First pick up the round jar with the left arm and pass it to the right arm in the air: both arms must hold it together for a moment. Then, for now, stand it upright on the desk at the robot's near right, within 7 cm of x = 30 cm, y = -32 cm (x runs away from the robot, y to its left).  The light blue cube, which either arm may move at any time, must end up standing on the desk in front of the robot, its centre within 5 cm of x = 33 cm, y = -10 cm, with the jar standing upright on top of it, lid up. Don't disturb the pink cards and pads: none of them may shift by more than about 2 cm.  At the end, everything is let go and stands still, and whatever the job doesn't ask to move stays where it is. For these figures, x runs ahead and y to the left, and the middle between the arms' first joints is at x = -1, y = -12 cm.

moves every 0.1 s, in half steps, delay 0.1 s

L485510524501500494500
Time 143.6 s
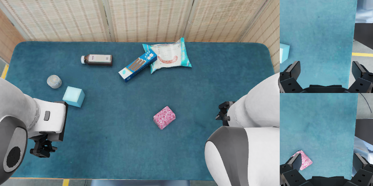C568 R558647274502600497499497400085e557559158 L432645275499600497501497400085e434559158

L470522547501500489500
L457534568500500484500
L462534559497500485500
L460540567495500484500
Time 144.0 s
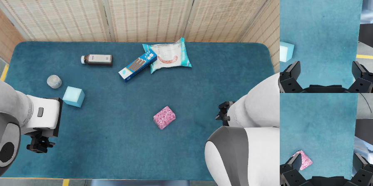C568 R558647274502600497499497400085e557559158 L428647280503600500502500400085e432557163

L459542576496500482500
L455544585497502480500
L463536569497502485500
L460538571497502485500
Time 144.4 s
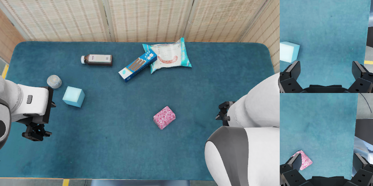C568 R558647274502600497499497400085e557559158 L423651288510599500502500400085e431553173

L459540576497502485500
L453542584499502481500
L461536568499502486500
L457540572497502485500
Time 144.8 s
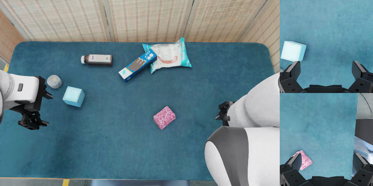C568 R558647274502600497499497400085e557559158 L417655298519598500503500400085e429551188

L457542577497502485500
L452544585499502481500
L461538570499502486500
L458542570498502487500
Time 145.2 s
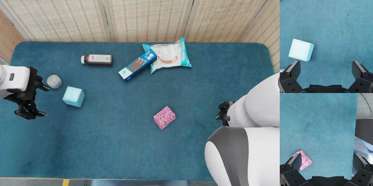C568 R558647274502600497499497400085e557559158 L412659306526597501503500400085e427551199

L459542573499502486500
L453544579499502481500
L460536562497504485500
L456540565497504485500
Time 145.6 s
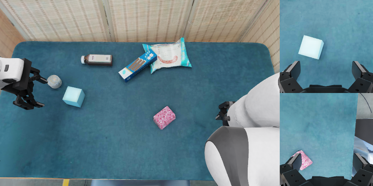C568 R558647274502600497499497400085e557559158 L405664316533594502504501400085e426554214

L456540569498504483500
L454542577497502480500
L460536562497504485500
L456540565497504485500
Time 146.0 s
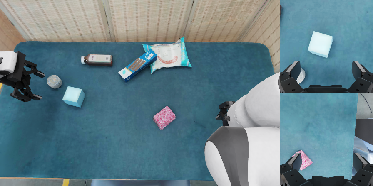C568 R558647274502600497499497400085e557559158 L400668325539592502505501400085e423559226

L457540572499504481500
L453542579500504479500
L462536563500504484500
L460542567501504478500
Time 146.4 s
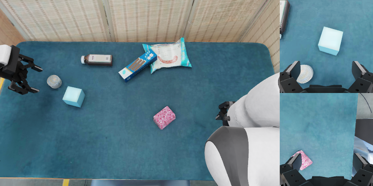C568 R558647274502600497499497400085e557559158 L394672333545589503506500400085e420565236

L464544571501502469500
L469538563501502469500
L463554564501504478500
L465568565502504488500
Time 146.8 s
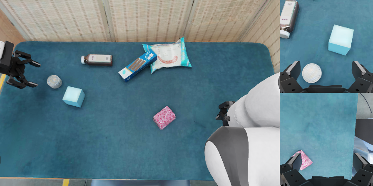C568 R558647274502600497499497400085e557559158 L389676341555583503507500400085e414574246

L471572566502506492500
L482558554501506494500
L490556540501506494500
L495552527501504494500
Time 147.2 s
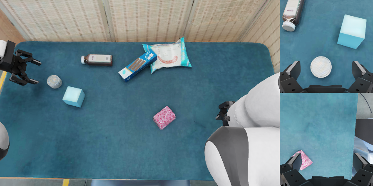C568 R558647274502600497499497400085e557559158 L385685348557582503506499400085e409584254

L498548517501504494500
L500542513503504495500
L501538512503502495500
L500532513505502496500
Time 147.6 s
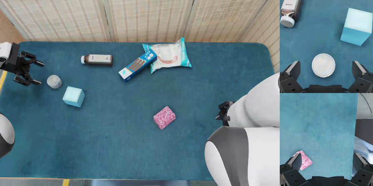C568 R558647274502600497499497400085e557559158 L384691349557582502505498400085e407589257

L498530512505502496500
L497530514505502496500
L497530514
L496532516
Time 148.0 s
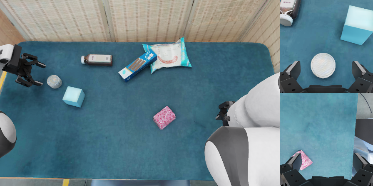C568 R558647274502600497499497400085e557559158 L385695349558581501505498400085e407591258

L496528516
L497522514
L497516514
L498512512
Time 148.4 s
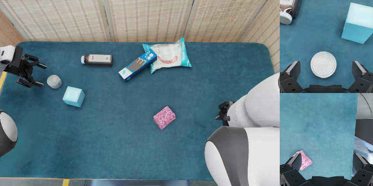C568 R558647274502600497499497400085e557559158 L384697350558581501505497400085e406592259

L498512512
L498512512
L497512510
L498510508
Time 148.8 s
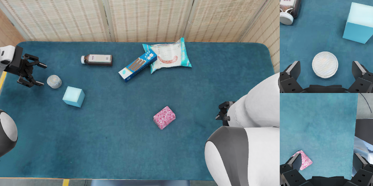C568 R558647274502600497499497400085e557559158 L384697351559581502505499400085e406593259

L500506504
hold
hold
L500496500
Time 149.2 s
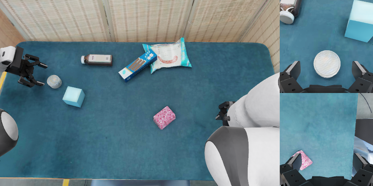C568 R558647274502600497499497400085e557559158 L384698352559581502504500400085e405594260

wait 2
L500498496
L500498496
L502498496
L502498496
L502498496
L502498496
L502498496
L502498496
L502498496
L502498496
L502498496
L505520496
L509538496
L509540496
L511548501
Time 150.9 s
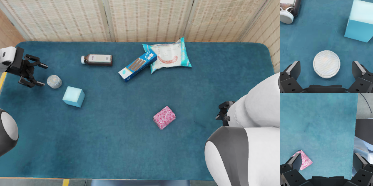C568 R558647274502600497499497400085e557559158 L384700351559580502505499400085e405595260

L509548505
L508546506
L507542508
L505534507
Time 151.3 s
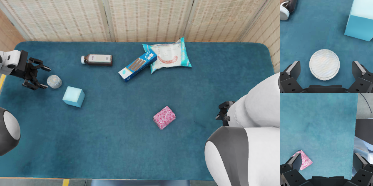C568 R558647274502600497499497400085e557559158 L386705350559580502505498400085e405596261

L505530507
L504528509
L505530507
L505532507
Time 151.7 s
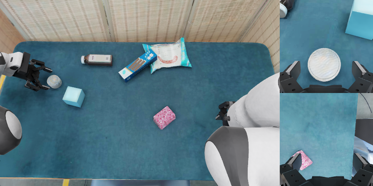C568 R558647274502600497499497400085e557559158 L386708350559581502505498400085e405598261

L505528507
L502522508
L502518508
L501514507
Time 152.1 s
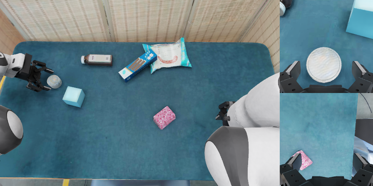C568 R558647274502600497499497400085e557559158 L387710350559580502505498400085e405598262

L500512509
L500512509
L501512507
L502510505
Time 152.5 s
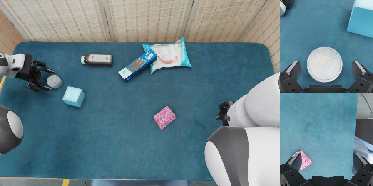C568 R558647274502600497499497400085e557559158 L387711351559581502505499400085e405599262

L502506505
L500502504
L498498504
L498496504
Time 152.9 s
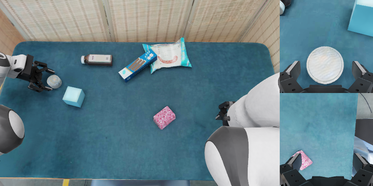C568 R558647274502600497499497400085e557559158 L387712351559581503505500400085e405599262

L498498504
hold
hold
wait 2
L498500499500500500460
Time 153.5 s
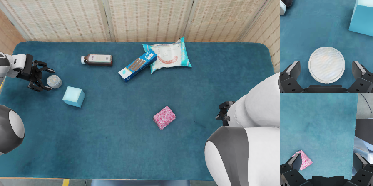C568 R558647274502600497499497400085e557559158 L387711351559581503504500400085e405599262

L498500499500500500460
L498500499500500500460
L498498499500500500460
L499500497500500500460
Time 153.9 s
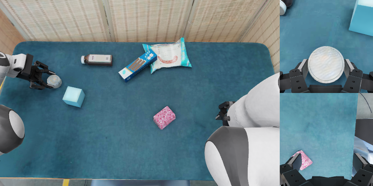C568 R558647274502600497499497400085e557559158 L387711352559581503504500400058e405600262

L499500497500500500460
L499500497500500500460
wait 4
R481512506500500509500 L509472491
R463524510500500516500 L518444487
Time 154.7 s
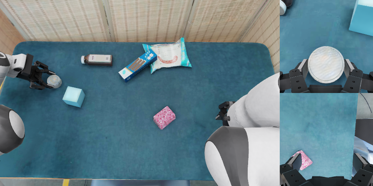C568 R558647274502600498499498400085e557559158 L387711351559581503504500400058e405599262

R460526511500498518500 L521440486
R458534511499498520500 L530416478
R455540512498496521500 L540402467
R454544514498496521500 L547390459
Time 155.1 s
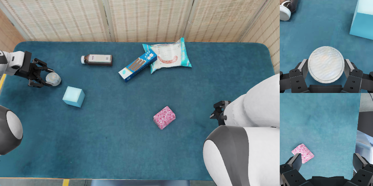C568 R553648276495600499498499400085e559559159 L388706353559581504504502400057e406596261

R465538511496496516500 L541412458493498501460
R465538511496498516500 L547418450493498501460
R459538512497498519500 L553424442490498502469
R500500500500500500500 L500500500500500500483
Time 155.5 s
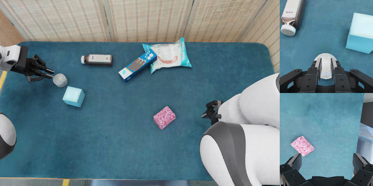C568 R547652277486599499499499400085e560557162 L393693351560580506504504400005e409587257

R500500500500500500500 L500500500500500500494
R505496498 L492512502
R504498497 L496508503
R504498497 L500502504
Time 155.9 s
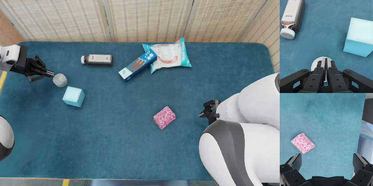C568 R547652278486599499499499400085e561557163 L393693350560580506505504400001e410586256

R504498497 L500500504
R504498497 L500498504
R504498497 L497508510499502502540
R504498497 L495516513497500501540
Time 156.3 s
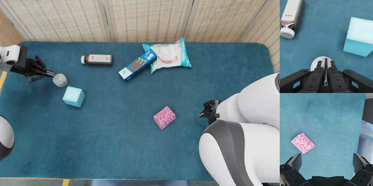C568 R547652278486599499499499400085e561557163 L393693350560580506505504400001e410586256

R504498497 L492522514496500503540
R504500497 L492524514495500502540
R504500497 L492524511495500502540
R504500497 L492520511493500501540
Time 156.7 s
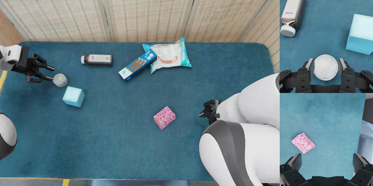C568 R547652278486599499499499400085e561557163 L392695352559580505504504400046e409588257

R504500497 L493518510492500502532
R504500497 L494512508492500502519
L496506503493500501506
L498502499493498501500
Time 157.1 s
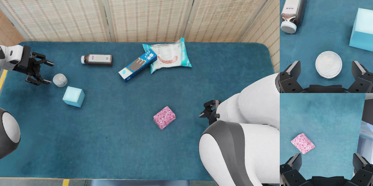C568 R547652278486599499499499400085e561557162 L391698354559581505503504400085e408592259

L498498495491498500500
L498496495491498500500
L500496496491498500500
L500498496493500501500
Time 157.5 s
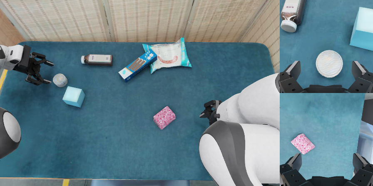C568 R547652277486599499499499400085e561557162 L391698354559581504504502400085e408592259

hold
hold
hold
hold
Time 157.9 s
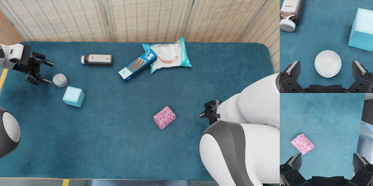C568 R547652277486599499499499400085e561557162 L391698354559581502504500400085e408593260

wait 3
L504520500
L507536499
L507540499
L506546501
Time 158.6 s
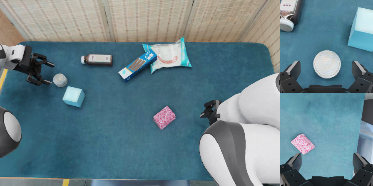C568 R547652277486599499499499400085e561557162 L392700353559581501504499400085e408594260

L504542505
L502538508
L502532510506498501500
L500524509506500501500
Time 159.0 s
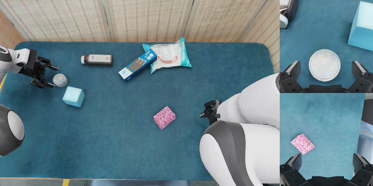C568 R547652277486599499499499400085e561557162 L393706352559581500504497400085e407596261

L497522510508500502500
L499520511508500502500
L499522511508500502500
L502524510508500502500
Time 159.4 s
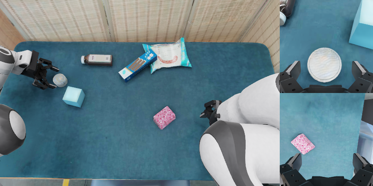C568 R547652277486599499499499400085e561557162 L394709352559581500504497400085e407598262

L500520509508500502500
L500514509509500500500
L497508510509500500500
L497506510509500500500
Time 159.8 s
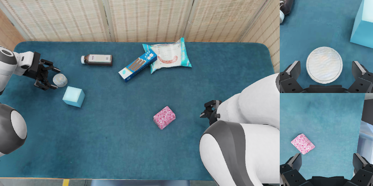C568 R547652277486599499499499400085e561557162 L394711352559581500504496400085e407598262

L497504510509500500500
L497504510509500500500
L500504509507500499500
L502504505
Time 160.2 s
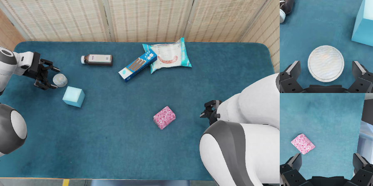C568 R547652277486599499499499400085e561557162 L394711353558581501504498400085e407598262

hold
hold
hold
hold
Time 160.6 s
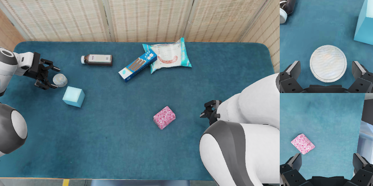C568 R547652277486599499499499400085e561557162 L394712354559581503504500400085e407599263

hold
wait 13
L501496498500500500460
L501496498500500500460
L501496498500500500460
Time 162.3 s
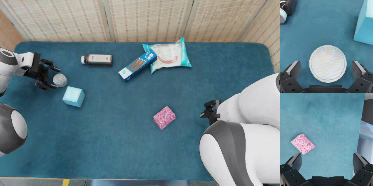C568 R547652277486599499499499400085e561557162 L394712354559581503504500400069e407599263

L501496498500500500460
L499498497499500502460
L499500497499500502460
L501498498499500502460
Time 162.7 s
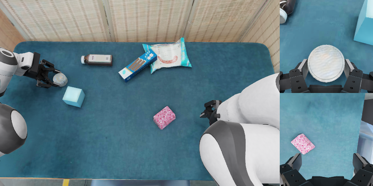C568 R547652277486599499499499400085e561557162 L394712354559581503505500400058e407599263

hold
hold
hold
hold
hold
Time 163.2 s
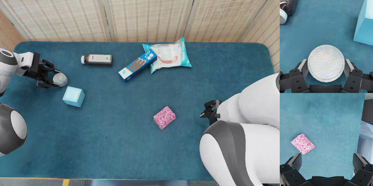C568 R547652277486599499499499400085e561557162 L394711354559581503505500400058e407598262

hold
hold
L496502498
hold
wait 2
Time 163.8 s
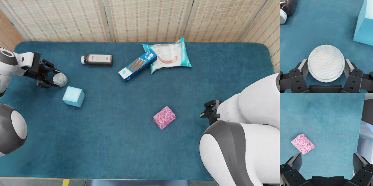C568 R547652277486599499499499400085e561557162 L394712353559581503505500400058e408598262

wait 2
R484512505501500507500 L504478497
R468522510500500513500 L507456495
R455530512500498521500 L511428492
R444538515500498525500 L515406485
R445542518500498525500 L517402482
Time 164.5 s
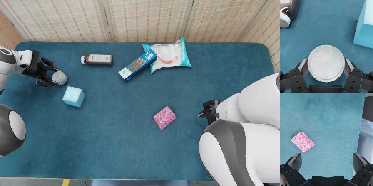C568 R545652278483599499499499400085e561557163 L394707354558581504504502400058e408595261

R448544517499498522500 L524400472
R449542518499498522500 L531404467
R449542518501498523500 L537408461
R460534515501498519500 L530436466
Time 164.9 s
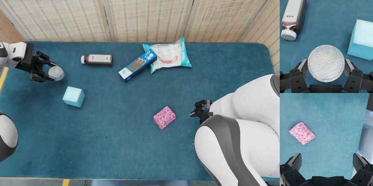C568 R539656280475597498499498400085e562555167 L397692353558581504505502400058e411586256

R461534513501498519500 L543454457
R459534512500498521500 L558468447
R454536514501498523500 L571474438
R462534511501500519500 L555480452
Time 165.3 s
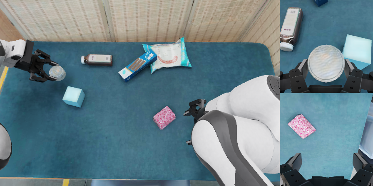C568 R534659281467594498501498400085e563554172 L405684347559581503504501400058e415577250

R464536512500500516500 L559486452
R461536513501500519500 L562492452
R457538513500500521500 L571498447
R467534512500500516500 L560498460
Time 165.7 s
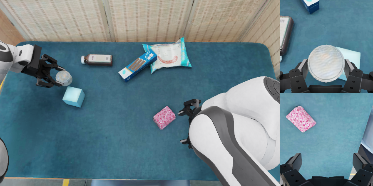C568 R529662282461592498502498400085e564553176 L414684340558581501503500400058e419571245

R467536512500500516500 L566496458
R463536514502500517500 L570492458
R459538517501500519500 L578492456502496496490
R468534513501502514500 L564490466502494496490
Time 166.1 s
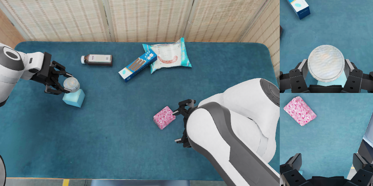C568 R526664283455589497502498400085e564552179 L422685333557582500502499400058e422567240

R470536513501502514500 L566490465504494497490
R466536516500502516500 L569492464504494497490
R462538516501502519500 L579492458504494497490
R471534516501502514500 L564492469502494496490
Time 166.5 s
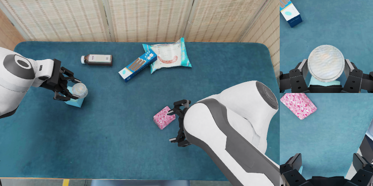C568 R520667284448585497503498400085e564552184 L433686326558582500502499400058e426563234

R473536517500500513500 L566490465502494496490
R469534520500502513500 L569490464502494496490
R464536524500502516500 L577490462502494496490
R472532523501502512500 L563490472503494499490
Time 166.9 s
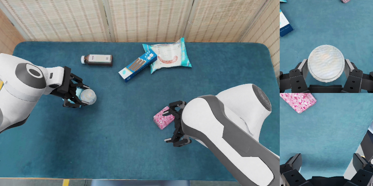C568 R517669284443582497503498400085e564551189 L441686320558581500502499400058e428560230

R472534523501502512500 L566488470503494499490
R471536525502502513500 L570488467503494499490
R466538525501502514500 L578488460502494496490
R474536523502502510500 L563488472502494496490
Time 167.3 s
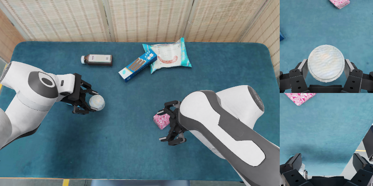C568 R512672285438578496504499400085e563551194 L451687313558582501502499400058e431558225

R474536523502502510500 L564488469501494498490
R472536523501502512500 L567488468501494498490
R467538523501502514500 L578488465501494498490
R475534521499502511500 L564488473504494497490
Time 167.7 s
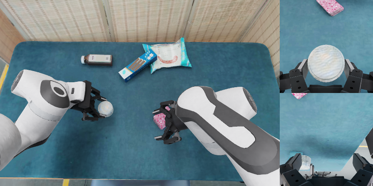C568 R508674287433574497504500400085e560551199 L460688307558582500502499400058e433556220

R474536520498502512500 L567488472504494497490
R471536521500502513500 L569488469504494497490
R468536521499502515500 L575488465
R474536518499502511500 L564488473
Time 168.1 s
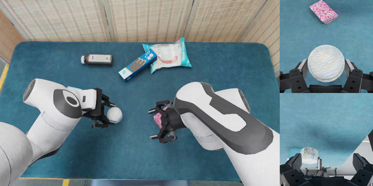C568 R504677288429570496505500400085e558552205 L470688300558582501502500400058e435554216

R479534518500502509500 L558486477
R481532519500502509500 L550484483
R482530517500502509500 L547484489501494498490
R484528517501502507500 L543484491501494498490
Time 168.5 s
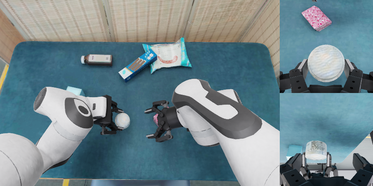C568 R501679289425566495505499400085e556553210 L478689295558582501502500400058e437554213

R487528516502502505500 L540484494502494496490
R490526515 L535484498502494496490
R491524513500504504500 L532484499502496496490
R491522513500504504500 L529484502
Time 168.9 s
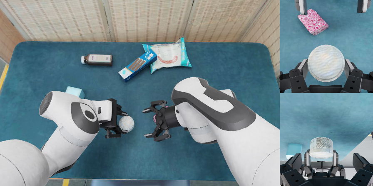C568 R499681290423564495506500400085e554553213 L482689292557582501502500400058e438553211

R492522511 L530484503502496496490
R492524511500504504500 L530484503502494496490
R492524511 L528484503502494496490
R494522511 L523484508502494496490
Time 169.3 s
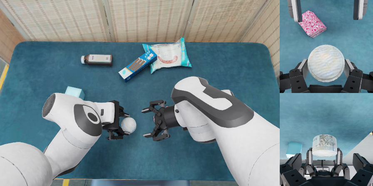C568 R498681290422563495506499400085e554554214 L484689290557582501502500400058e439553211

R496522512 L518484509
R497520510 L517482511
R497520510 L516482513
R497520510 L516482513
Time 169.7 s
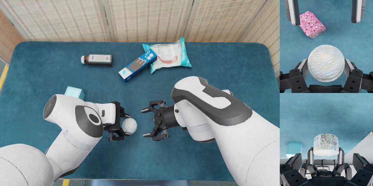C568 R498681290422562495505499400085e553554215 L484689290557582501503500400058e439553210

R500518509 L514484512
R501514507 L510488510
R502508505 L507494508
L503498506
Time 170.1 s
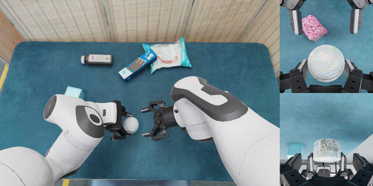C568 R497684291421562496504499400085e552555217 L486687291558581503504501400058e439553209

L501502507
R501496498 L500502504
R501496498 L500502504
L500504504
L498504504
L499504502
R501496498 L499506502
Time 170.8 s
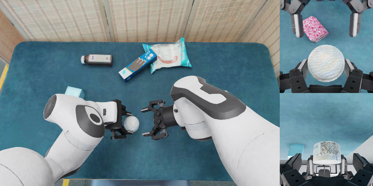C568 R498684292422562496504499400085e552555217 L486687291559581504505501400058e439553209

R501496498 L499506502
R499496497 L500506500
R499496497 L500506500
R499496497 L502506501
R499496497 L502506501
R500496496 L502504501
R500498496
R500500496
R501502494
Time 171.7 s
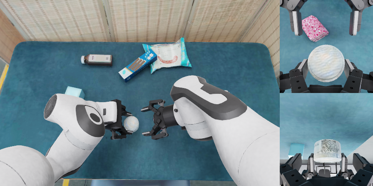C568 R497683292422562497504500400085e552555217 L486687291559581503505501400058e439553209

R501502494
R500502496
hold
hold
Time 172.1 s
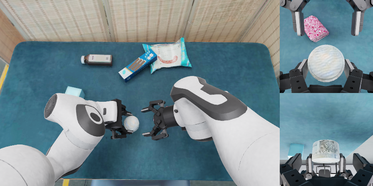C568 R498684291422562496504499400085e552555217 L487687292559581503505501400058e439553210

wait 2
R484514500
R470524500
R471528498
R470536500
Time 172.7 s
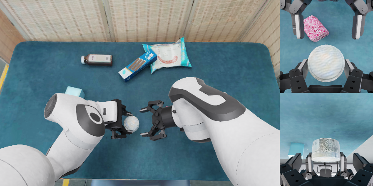C568 R495684291421562497503500400085e551555217 L487687292559581503505501400058e439553210

R476542503
R478544507
R481542510
R484538512
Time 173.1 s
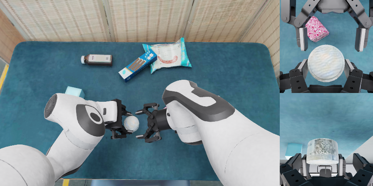C568 R491687289421562497503499400085e549555218 L487687292559581503505501400058e439553210

R484534517
R485532519
R482532520
R480532521
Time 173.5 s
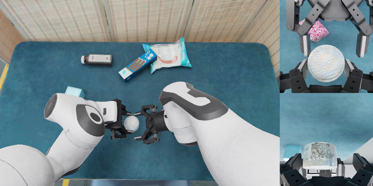C568 R490689289421562497503499400085e548556220 L487687292559581503505501400058e439553210

R484530521
R488530518
R489530517 L505500496
R491530518 L505500496
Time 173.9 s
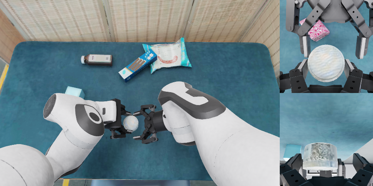C568 R489689289421561498502500400085e547556221 L486687292559581504505501400058e439553210

R491530518 L505500496
R491528518 L505500496
R492528516 L505500496
R494524511 L502500496
R497518505
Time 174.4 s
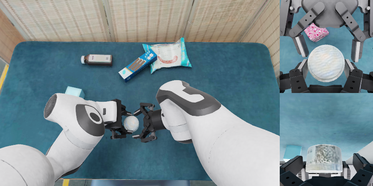C568 R488691291421562497504500400085e546557222 L487687291559581503504501400058e439553210

R499512502
R501506498 L496500503
L496500503
R503492499 L496500503
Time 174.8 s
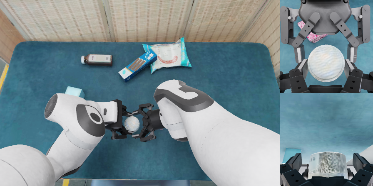C568 R487694291422563496504499400085e544559225 L487687291559581503504500400058e439553210

R503490499 L496500503
R503490499 L496500503
R503490499 L496500503
R503490499 L496500503
R503490499 L496500503
R503492499 L496500503
R503492499
R504494497
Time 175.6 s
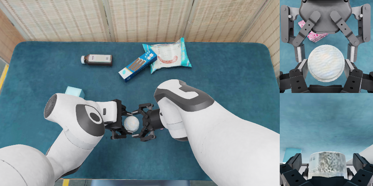C568 R487693292422562496504499400085e544559225 L487687291559581503504501400058e439553210

R502498496
R503500495
R504502493
R504502493
R503502495500500500460
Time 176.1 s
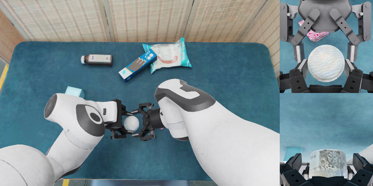C568 R487692292422562497504500400085e545558225 L487687292559581503504501400058e439553210

R502500496500500500460
R499498497500498500460
R499498497500498500460
R499498497500498500460
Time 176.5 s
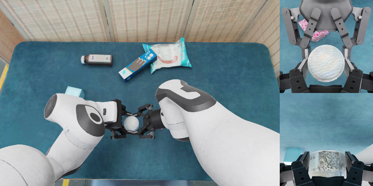C568 R488693292422562497504499400058e545558225 L486687291559581503504501400058e439553210

R499498497500498500460
R499498497500498500460
hold
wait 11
L498500499500500500527
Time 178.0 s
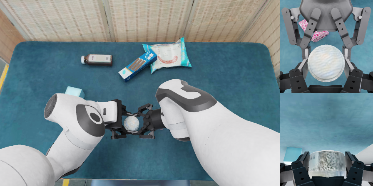C568 R488693292422562497504499400058e545558225 L487687291559581503505501400058e439553210

L498500499500500500527
L498500499500500500527
L498500499500500500523
R503506506 L498500499500502500509
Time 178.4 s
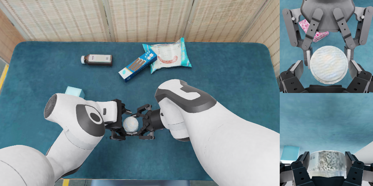C568 R487692290421561495507500400058e545558224 L487687292559581503505501400080e439553210

R507510508
R507510508499506497490
R506510510
R504508509
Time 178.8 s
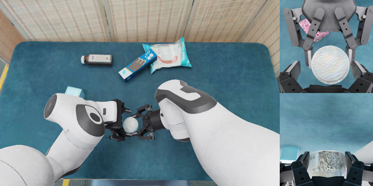C568 R487692290421562495506500400058e545558224 L486687292559581503505501400085e439553210

R500506509
R499504506
R497504505
R497504505 L479480500
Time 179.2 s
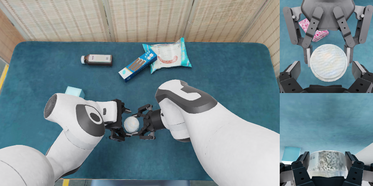C568 R488692291422562496505500400058e545558224 L486687292558581503504501400085e439553209

R496504503 L459458505
R497504501 L457454504
R520506501 L444454515498496499500
R543506500 L436462522
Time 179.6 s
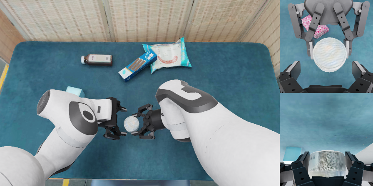C568 R488692291422562497504500400058e546558224 L480683293558582503502502400085e437552207

R561504501 L429472528496498503500
R581504489 L433482532499502511500
R591502478502494501490 L443490535500506518500
R598500469503492504490 L456494535500508525500
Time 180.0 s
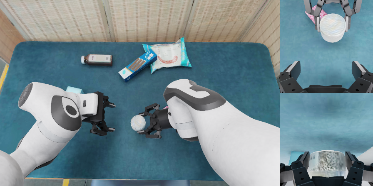C568 R498694292423563499500498400058e547558225 L468681297553585502500502400085e435552205

R571494470503490504490 L476496528500506518500
R567492463504490505490 L466502538500506516500
R567490459504490505490 L448510547501506519500
R577492453504490505490 L430516558501506523500
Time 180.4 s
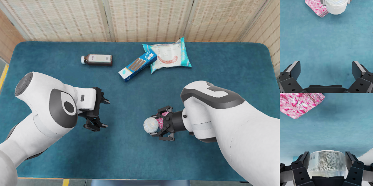C568 R509696290423563498500498400058e551558226 L463679299545589500495503400085e435552205

R560486460504492505490 L445518552500502516500
R564486457504492505490 L444524558499502515500
R567486454504492505490 L440528561500504518500
R577488448504490505490 L431530570499506522500
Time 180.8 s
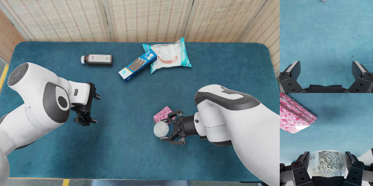C568 R519698286423563498500497400058e554558226 L453679304536593500491503400085e434552208

R559484457506492506490 L449526561500504516500
R561490458506492506490 L445526564500504516500
R562494456506492506490 L440528565501504519500
R569500451505490503490 L428528571502506522500
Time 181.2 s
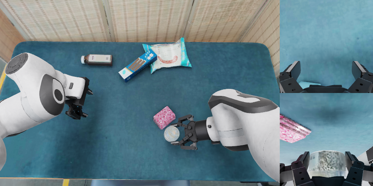C568 R531700281423563498501498400058e558557225 L442681311525597499485503401085e433554214

R556498459504492505490 L447524560500502516500
R552518462504492505490 L446526562500506521500
R549536463504490505490 L440528565501508528500
R541542465503490504490 L450526559503508524500
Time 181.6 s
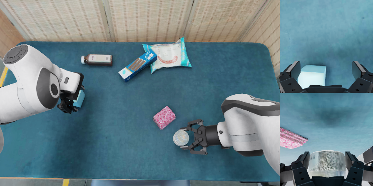C568 R540702278423563500500500400058e560558227 L431683317513599498480501402085e431555219

R530554469500488504490 L447532565504506522500
R518556478500490504490 L447538565504506518500
R510552490500490504490 L449540561503504515500
R504542502503492504490 L462552554502500510500
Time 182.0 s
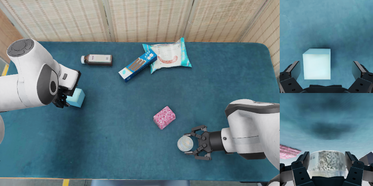C568 R544708273423564498501498400058e560561232 L423684322503600499476500403085e431557224

R499530506504494505490 L475558546
R497520510504494505490 L485558540
R497512510503494506490 L491554534
R497508510505496507490 L492546532
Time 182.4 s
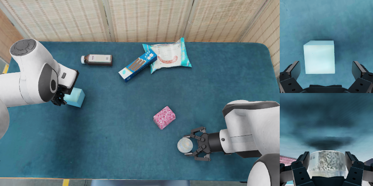C568 R544713272423564496503497400058e559564238 L418691325500600499476499403085e430560230

R497508510505496507490 L493540530
R496508507506496506490 L494536528
R496508507504496505490 L494534528
R496508507504496505490 L494534528
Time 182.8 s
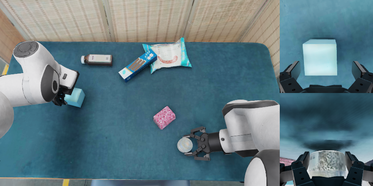C568 R544714273423564497502497400058e559565239 L417694326500600499476499403085e429562233

R496508507504496505490 L497534528
R498506508504496505490 L497528526
R498504508506496506490 L500524525
R498504508506496506490 L500520525
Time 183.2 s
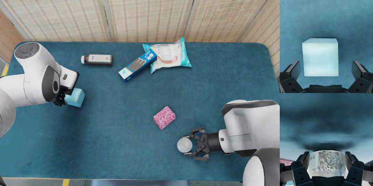C568 R544715273423564496502497400058e559565240 L416696327500600498477498403085e429562234

R498502508506496506490 L501518523
R497502505504496505490 L501518523
R498502504 L501518523
L501516519
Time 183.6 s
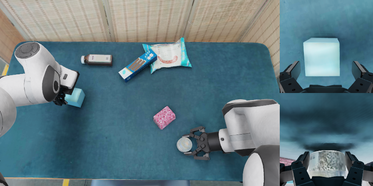C568 R544715273422563497504500400058e560566241 L416696328500600499477499403085e429563235

L501514514
L502508508
L505500503
L504496500
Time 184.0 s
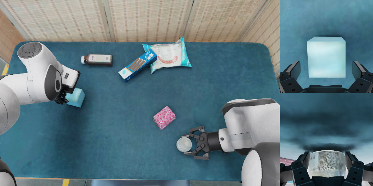C568 R544715273422562496505500400058e560567242 L416699330499600499477499403085e429565238

L504494497
L502494496
L503494495
L500494496
L500494496
L500494496
L503494495
L503494495
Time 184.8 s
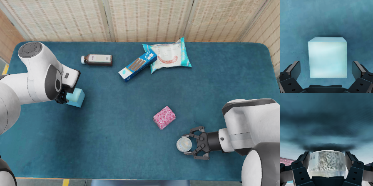C568 R544715273422562496505500400058e560567242 L416699330499600500476500403085e429565238

L503494495
L503494495
L501496494
L501498494
L502500492
L502502492
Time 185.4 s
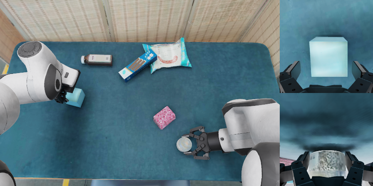C568 R544715273422562496505500400058e560567242 L416698331499600500476500403085e429564238

L501502494
L502500496
hold
hold
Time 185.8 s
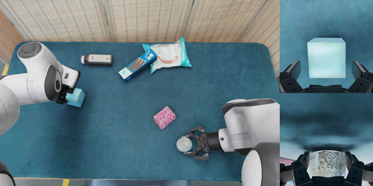C568 R544715274422562497505500400058e560567242 L416698330500600500476500403085e429564237

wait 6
R499500497498500499527 L500518504
R501500498498500499527 L499536511
R501500498498500499527 L499552511
R501500498498500499519 L499568511
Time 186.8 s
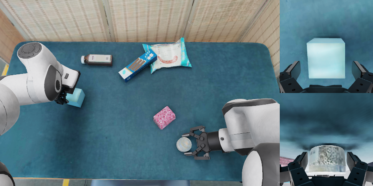C568 R544715274422562497505500400072e560566241 L417699329500600499476499403085e429565238

R501500498498500499506 L497570510
L497568510
R508486498499500493500 L496552512
R516470500500500484500 L497538514
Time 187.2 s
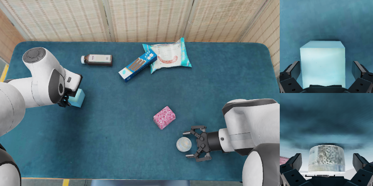C568 R544715274422562497504500400085e560565239 L417706328500600498476498403085e429567241

R523454499501500478500 L496526516
R522444498500498475500 L498520517
R517442498501498478500 L498520517
R510458494501498485500 L496520516
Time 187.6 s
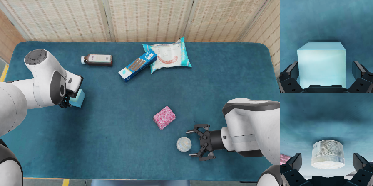C568 R547710274428570497503499400085e560561233 L417707328500600498476498403085e429567242

R509468491502498488500 L497518514
R512478490500496487500 L496516512
R515484490499496486500 L497510510
R514484494498496487500 L499502511
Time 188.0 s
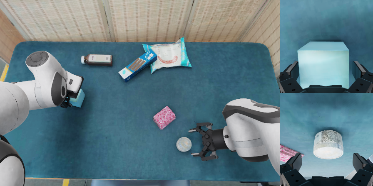C568 R548705274433574499503501400085e561556222 L416709329500600500476500403085e429568243

R512482495499496488500 L500498509
R514482496499496488500 L501496507
R514482496499498488500
R509488496500498491500
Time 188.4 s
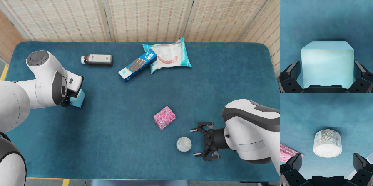C568 R550702274437578498503500400085e562554217 L416709330500600500476500403085e428569244

R506492497499498493500 L500500496
R505498496498496495500 L500500496
R507500495497496496500 L500500496
R506502497497496496500 L500500496
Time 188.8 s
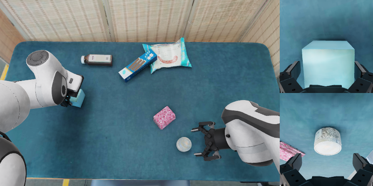C568 R550701274438578499503501400085e563554214 L416709330500600500476500403085e428569244

R506502497 L500500496
R505502498
R504502500
hold
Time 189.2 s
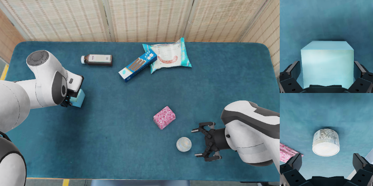C568 R551701274439579497504500400085e563554214 L416709330500600500476500403085e428569244

hold
hold
hold
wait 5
L500498500500498500460
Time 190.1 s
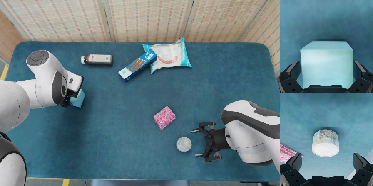C568 R551701274439579497504500400085e563554214 L416709330500600500476500403085e428569244

L500498500500498500460
L500498500500498500460
L500498500500498500460
L500498500500498500460
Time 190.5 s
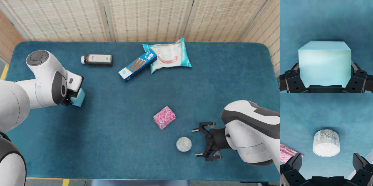C568 R551701274439579497504500400085e563554214 L416709330500600500477500403067e428569244

L500498500500498500460
L500498500500498500460
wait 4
R489520499 L507470495
R478540499 L516442488
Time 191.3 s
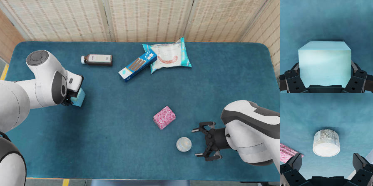C568 R551701274439579497504500400085e563554215 L416709330500600499477499403067e429568243

R479540500 L516442488
R478552499 L535436473
R480558503 L554438459
R481558506 L566446445
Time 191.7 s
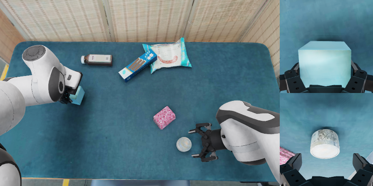C568 R547705273438579496503498400085e561555219 L419701330501600499478500402067e430565239

R483554507 L578458431
R486550506 L582470424
R487546507 L579478420
R492534507 L577486419
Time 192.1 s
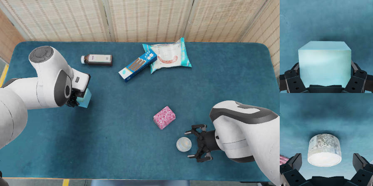C568 R545711273439579496504497400085e558557225 L431697322502600498478499402067e433561232

R496526507 L576490422504502505490
R498518508505500498500 L574492426506502506490
R498514508507500499500 L574494429506502506490
R498514508507500499500 L574492429506502506490
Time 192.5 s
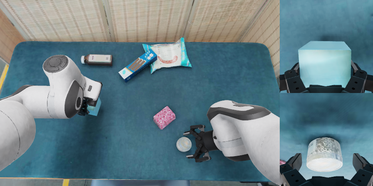C568 R544712273439579495504497400085e557558228 L443697313502600497479497402067e435558226

R496512507507500499500 L573492432507504504490
R498512504 L573492432507504504490
R500510500 L571492431507502504490
R502506501 L571492431507502504490
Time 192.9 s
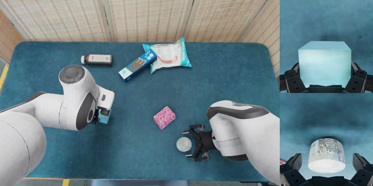C568 R544714273439579497504500400085e556559229 L455697304502600496478497402067e438556221

L573492432509502505490
R503500504 L573492432509502505490
R501498503 L570494433510502503490
L569496435508502502490
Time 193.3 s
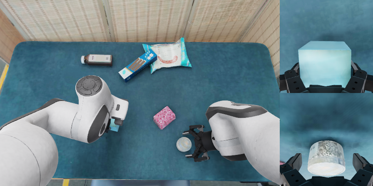C568 R544714274439580497504500400085e556559229 L468697295501600496478497402067e440555217

L569500435508502502490
L565502437508502502490
L564514439508502502490
L559522445508502502490
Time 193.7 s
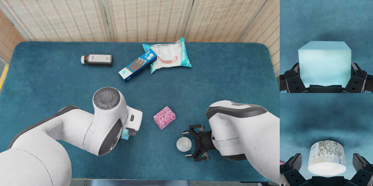C568 R544714274439579497504500400085e556559229 L479698287500600497478497402067e442554214

L548526453508502502490
L532534465508502502490
L521540477506502501490
L515544485506502501490
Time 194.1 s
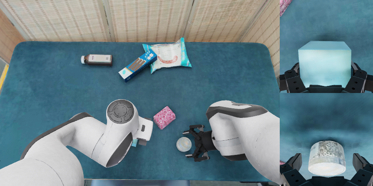C568 R544714274439579497504500400085e556559229 L485700281500600498478498402067e444554213

L513546489
L512540490
L514536491
L511534492
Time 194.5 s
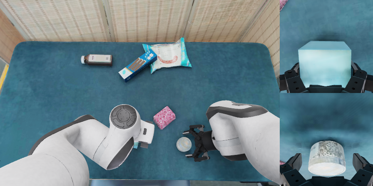C568 R544714274439579498504500400085e556559229 L486704280499600498479498402067e445555217

L512532495
L512534495
L510532494
L509528496
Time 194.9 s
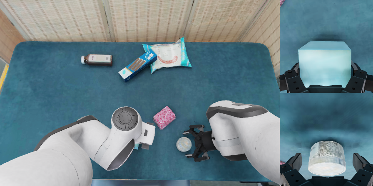C568 R544714274439579498504500400085e556559229 L487707279499600499479498402067e446556219

L508522498
L507516499
L506514501
L506514501
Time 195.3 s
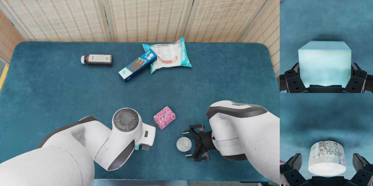C568 R544714274439579498504500400085e556559229 L487708279499600499478499402067e447557220

L505512498
L502510496
L499506497
L499504497
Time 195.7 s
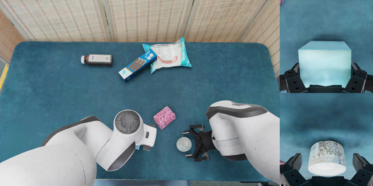C568 R544714274439579498504500400085e556559229 L488709279499600500477500403067e447557221

L499504497
R500498500499500502460 L497504496500500500518
R500498500499500502460 L497504496500500500518
R500498500499500502460 L497504496500500500518
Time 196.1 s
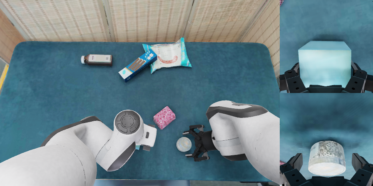C568 R544714274439579497504500400066e556559229 L488709279499600500477500403071e447557221

R500498500500500500460 L497504496498500499514
R500500500500500500460
R500500500500500500460
R500500500500500500460 L501494503
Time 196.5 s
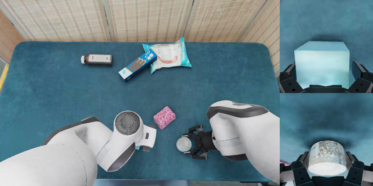C568 R544714274439579498504500400058e556559229 L488710278499600500477500403085e448558222

L500494504
L500494504
L500494504
L500494504
L501494503
R496472500 L499458502
R491442500 L498424499
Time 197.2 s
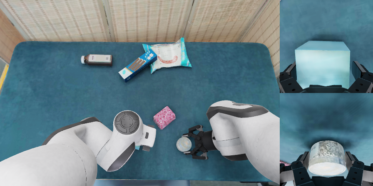C568 R544714274439579498504500400058e557558227 L488710279500600500478500402085e447557220

R484402500 L478390495
R476370498 L455364492
R458368498 L427382488
R444380495 L406410484
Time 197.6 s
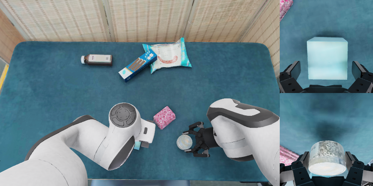C568 R543704276439580496506499400058e559555218 L486698281501600499478499403085e444554212

R437404491 L395442480
R422438488 L390464477
R413462490 L391472478
R411480493494498494490 L398472479
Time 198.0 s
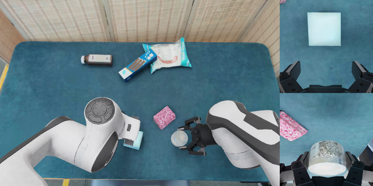C568 R533689277437578499504502400058e563551200 L472689282501600500477500403085e438551198

R407494500496502495490 L399470480
R405500508497504496490 L401466481
R406502511497504496490 L402466479
R407504514497504494490 L399466480
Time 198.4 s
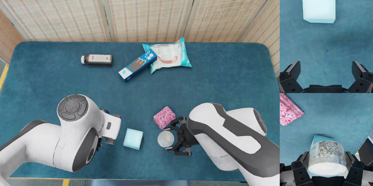C568 R518686276437578497506501400058e561551198 L457685282502600500478500402085e434551192

R406506520497506494490 L398466479
R405510524496506495490 L399468480
R408516523496504495490 L399468480
R416524525496504495490 L404470480
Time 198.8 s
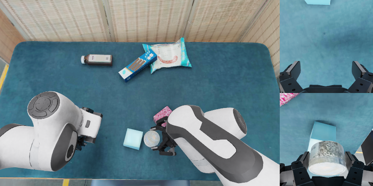C568 R504685276437578497506502400058e558551200 L442681283502600500478500402085e432551186

R426528524497504494490 L411472480
R440528523497506494490 L429478480
R450534521497506494490 L454484480
R458536519496506495490 L476488481
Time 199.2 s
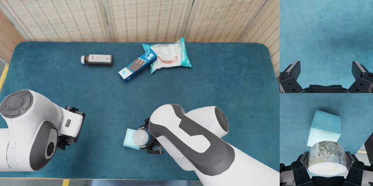C568 R495687277438578497506502400058e554552204 L431678282502600501479501402085e431552183

R464538517496504495490 L488492480499504506500
R468538517497504496490 L492492482499504506500
R473534517 L492494480
R481534515 L492494480
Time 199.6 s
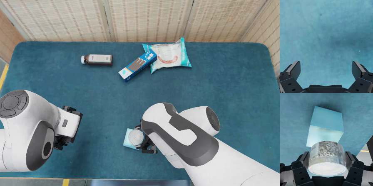C568 R492689278437578497505500400058e551552208 L431678282501600501478501402085e431552182

R486534513 L495494484
R489534512 L496494486
R489536512 L498496492
R489532512 L500500496
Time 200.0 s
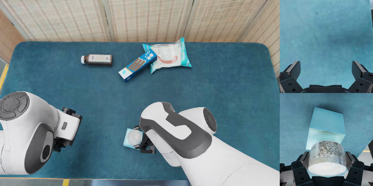C568 R491692278437578497504499400058e549553210 L430677280500600500476500403085e431552180

R489528512
R489522512
R489518512 L503502504
R489516512 L503502504
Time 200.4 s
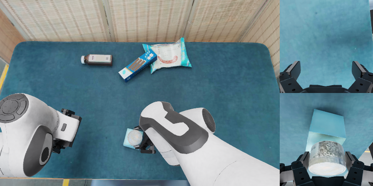C568 R491694278437578497504499400058e548554212 L430677280499600500477500403085e431552178

R490516510 L503502504
R491516509 L503502504
R494512506 L503502504
R498508504 L503502504
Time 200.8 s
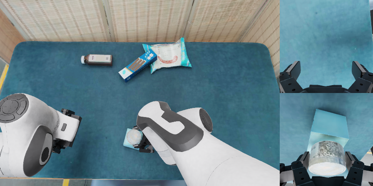C568 R490696279439579497504500400058e547554214 L430677280499600500477500403085e431552178

L500502504
L500502504
R503494499 L500502504
R503494499 L500502504
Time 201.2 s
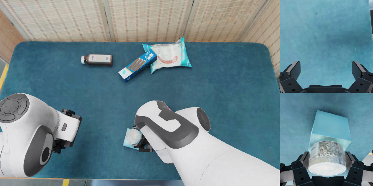C568 R490696280439579497504500400058e546555215 L430677280499600500477500403085e431552178

R503494499 L500502504
R503494499 L500502504
R503494499 L500502504
R503494499 L500502504
R503494499 L500502504
R503496499 L500502504
R503496499 L498502504
R501496498 L498502504
R501496498
R501496498
R502496496
R502498496
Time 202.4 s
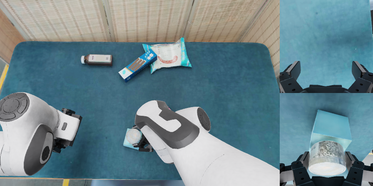C568 R490696280439579498504500400058e546555215 L430677280499600500477500403085e431552179

R502500496
R503500495
R503502495
R503500495
hold
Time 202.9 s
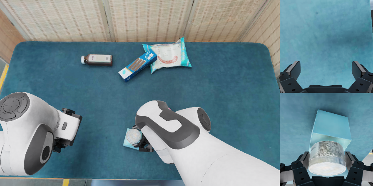C568 R490696280439579498504500400058e546555214 L430677280499600500477500403085e431552179

hold
hold
hold
hold
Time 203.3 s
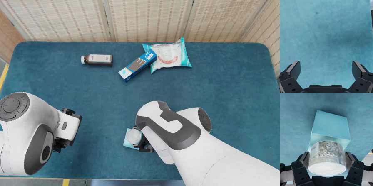C568 R490696280439579498504500400058e546554214 L430677280499600500477500403085e431552179

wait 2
R498502499498498499527
R498502499498498499527
R498502499498498499527
R500502500500498500520
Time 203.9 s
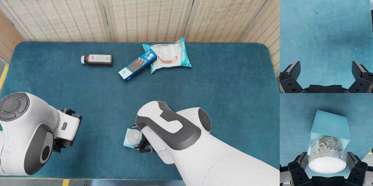C568 R490696279439579498504500400072e546554214 L430677280499600500477500403085e431552179

R500502500501498498506
hold
hold
hold
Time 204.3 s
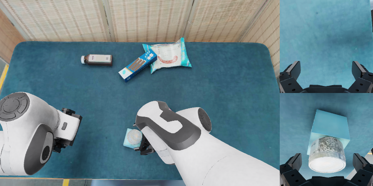C568 R490696279439579497504500400085e546554214 L430677280499600500477500403085e431552179

hold
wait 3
R516480504
R531460505
R552430505
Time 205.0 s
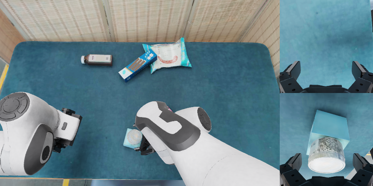C568 R491695279440580497506500400085e547554213 L430677280499600500477500403085e431552179

R565408501498506504500
R572390493497506505500
R575384488497506505500
R551414484497506505500
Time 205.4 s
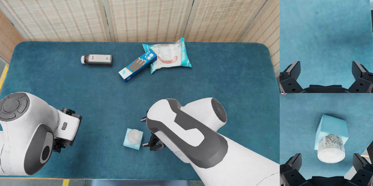C568 R500684282441581497507501400085e555552205 L430677280499600500477500403085e431552179

R527448483497506505500
R508480481497504505500
R499500481
R499504486495502502500
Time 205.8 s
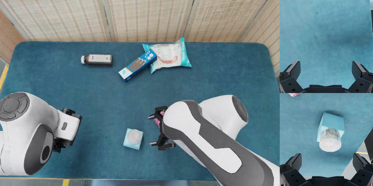C568 R505675282439580499505502400085e561551194 L430677280499600500477500403085e431552179

R497502489
R497500494
R497498496
R496498498
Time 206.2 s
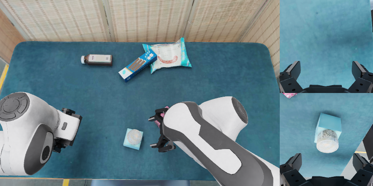C568 R505676280439579497504500400085e561551194 L430677280499600500477500403085e431552179

R496498498
R496498500
hold
hold
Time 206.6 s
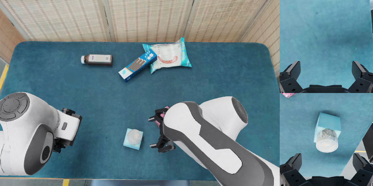C568 R505676280439579497504500400085e561551194 L430677280499600500477500403085e431552179

hold
hold
hold
hold
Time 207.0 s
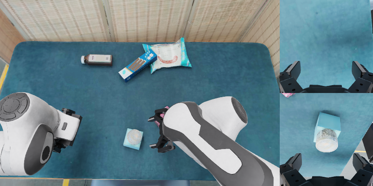C568 R505676280439579497504500400085e561551194 L430677280499600500477500403085e431552179

hold
hold
hold
hold
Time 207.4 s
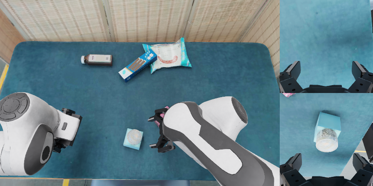C568 R505676280439579497504500400085e561551194 L430677280499600500477500403085e431552179

hold
hold
hold
hold
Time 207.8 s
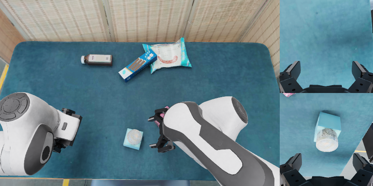C568 R505676280439579497504500400085e562551193 L430677280499600500477500403085e431552179

done
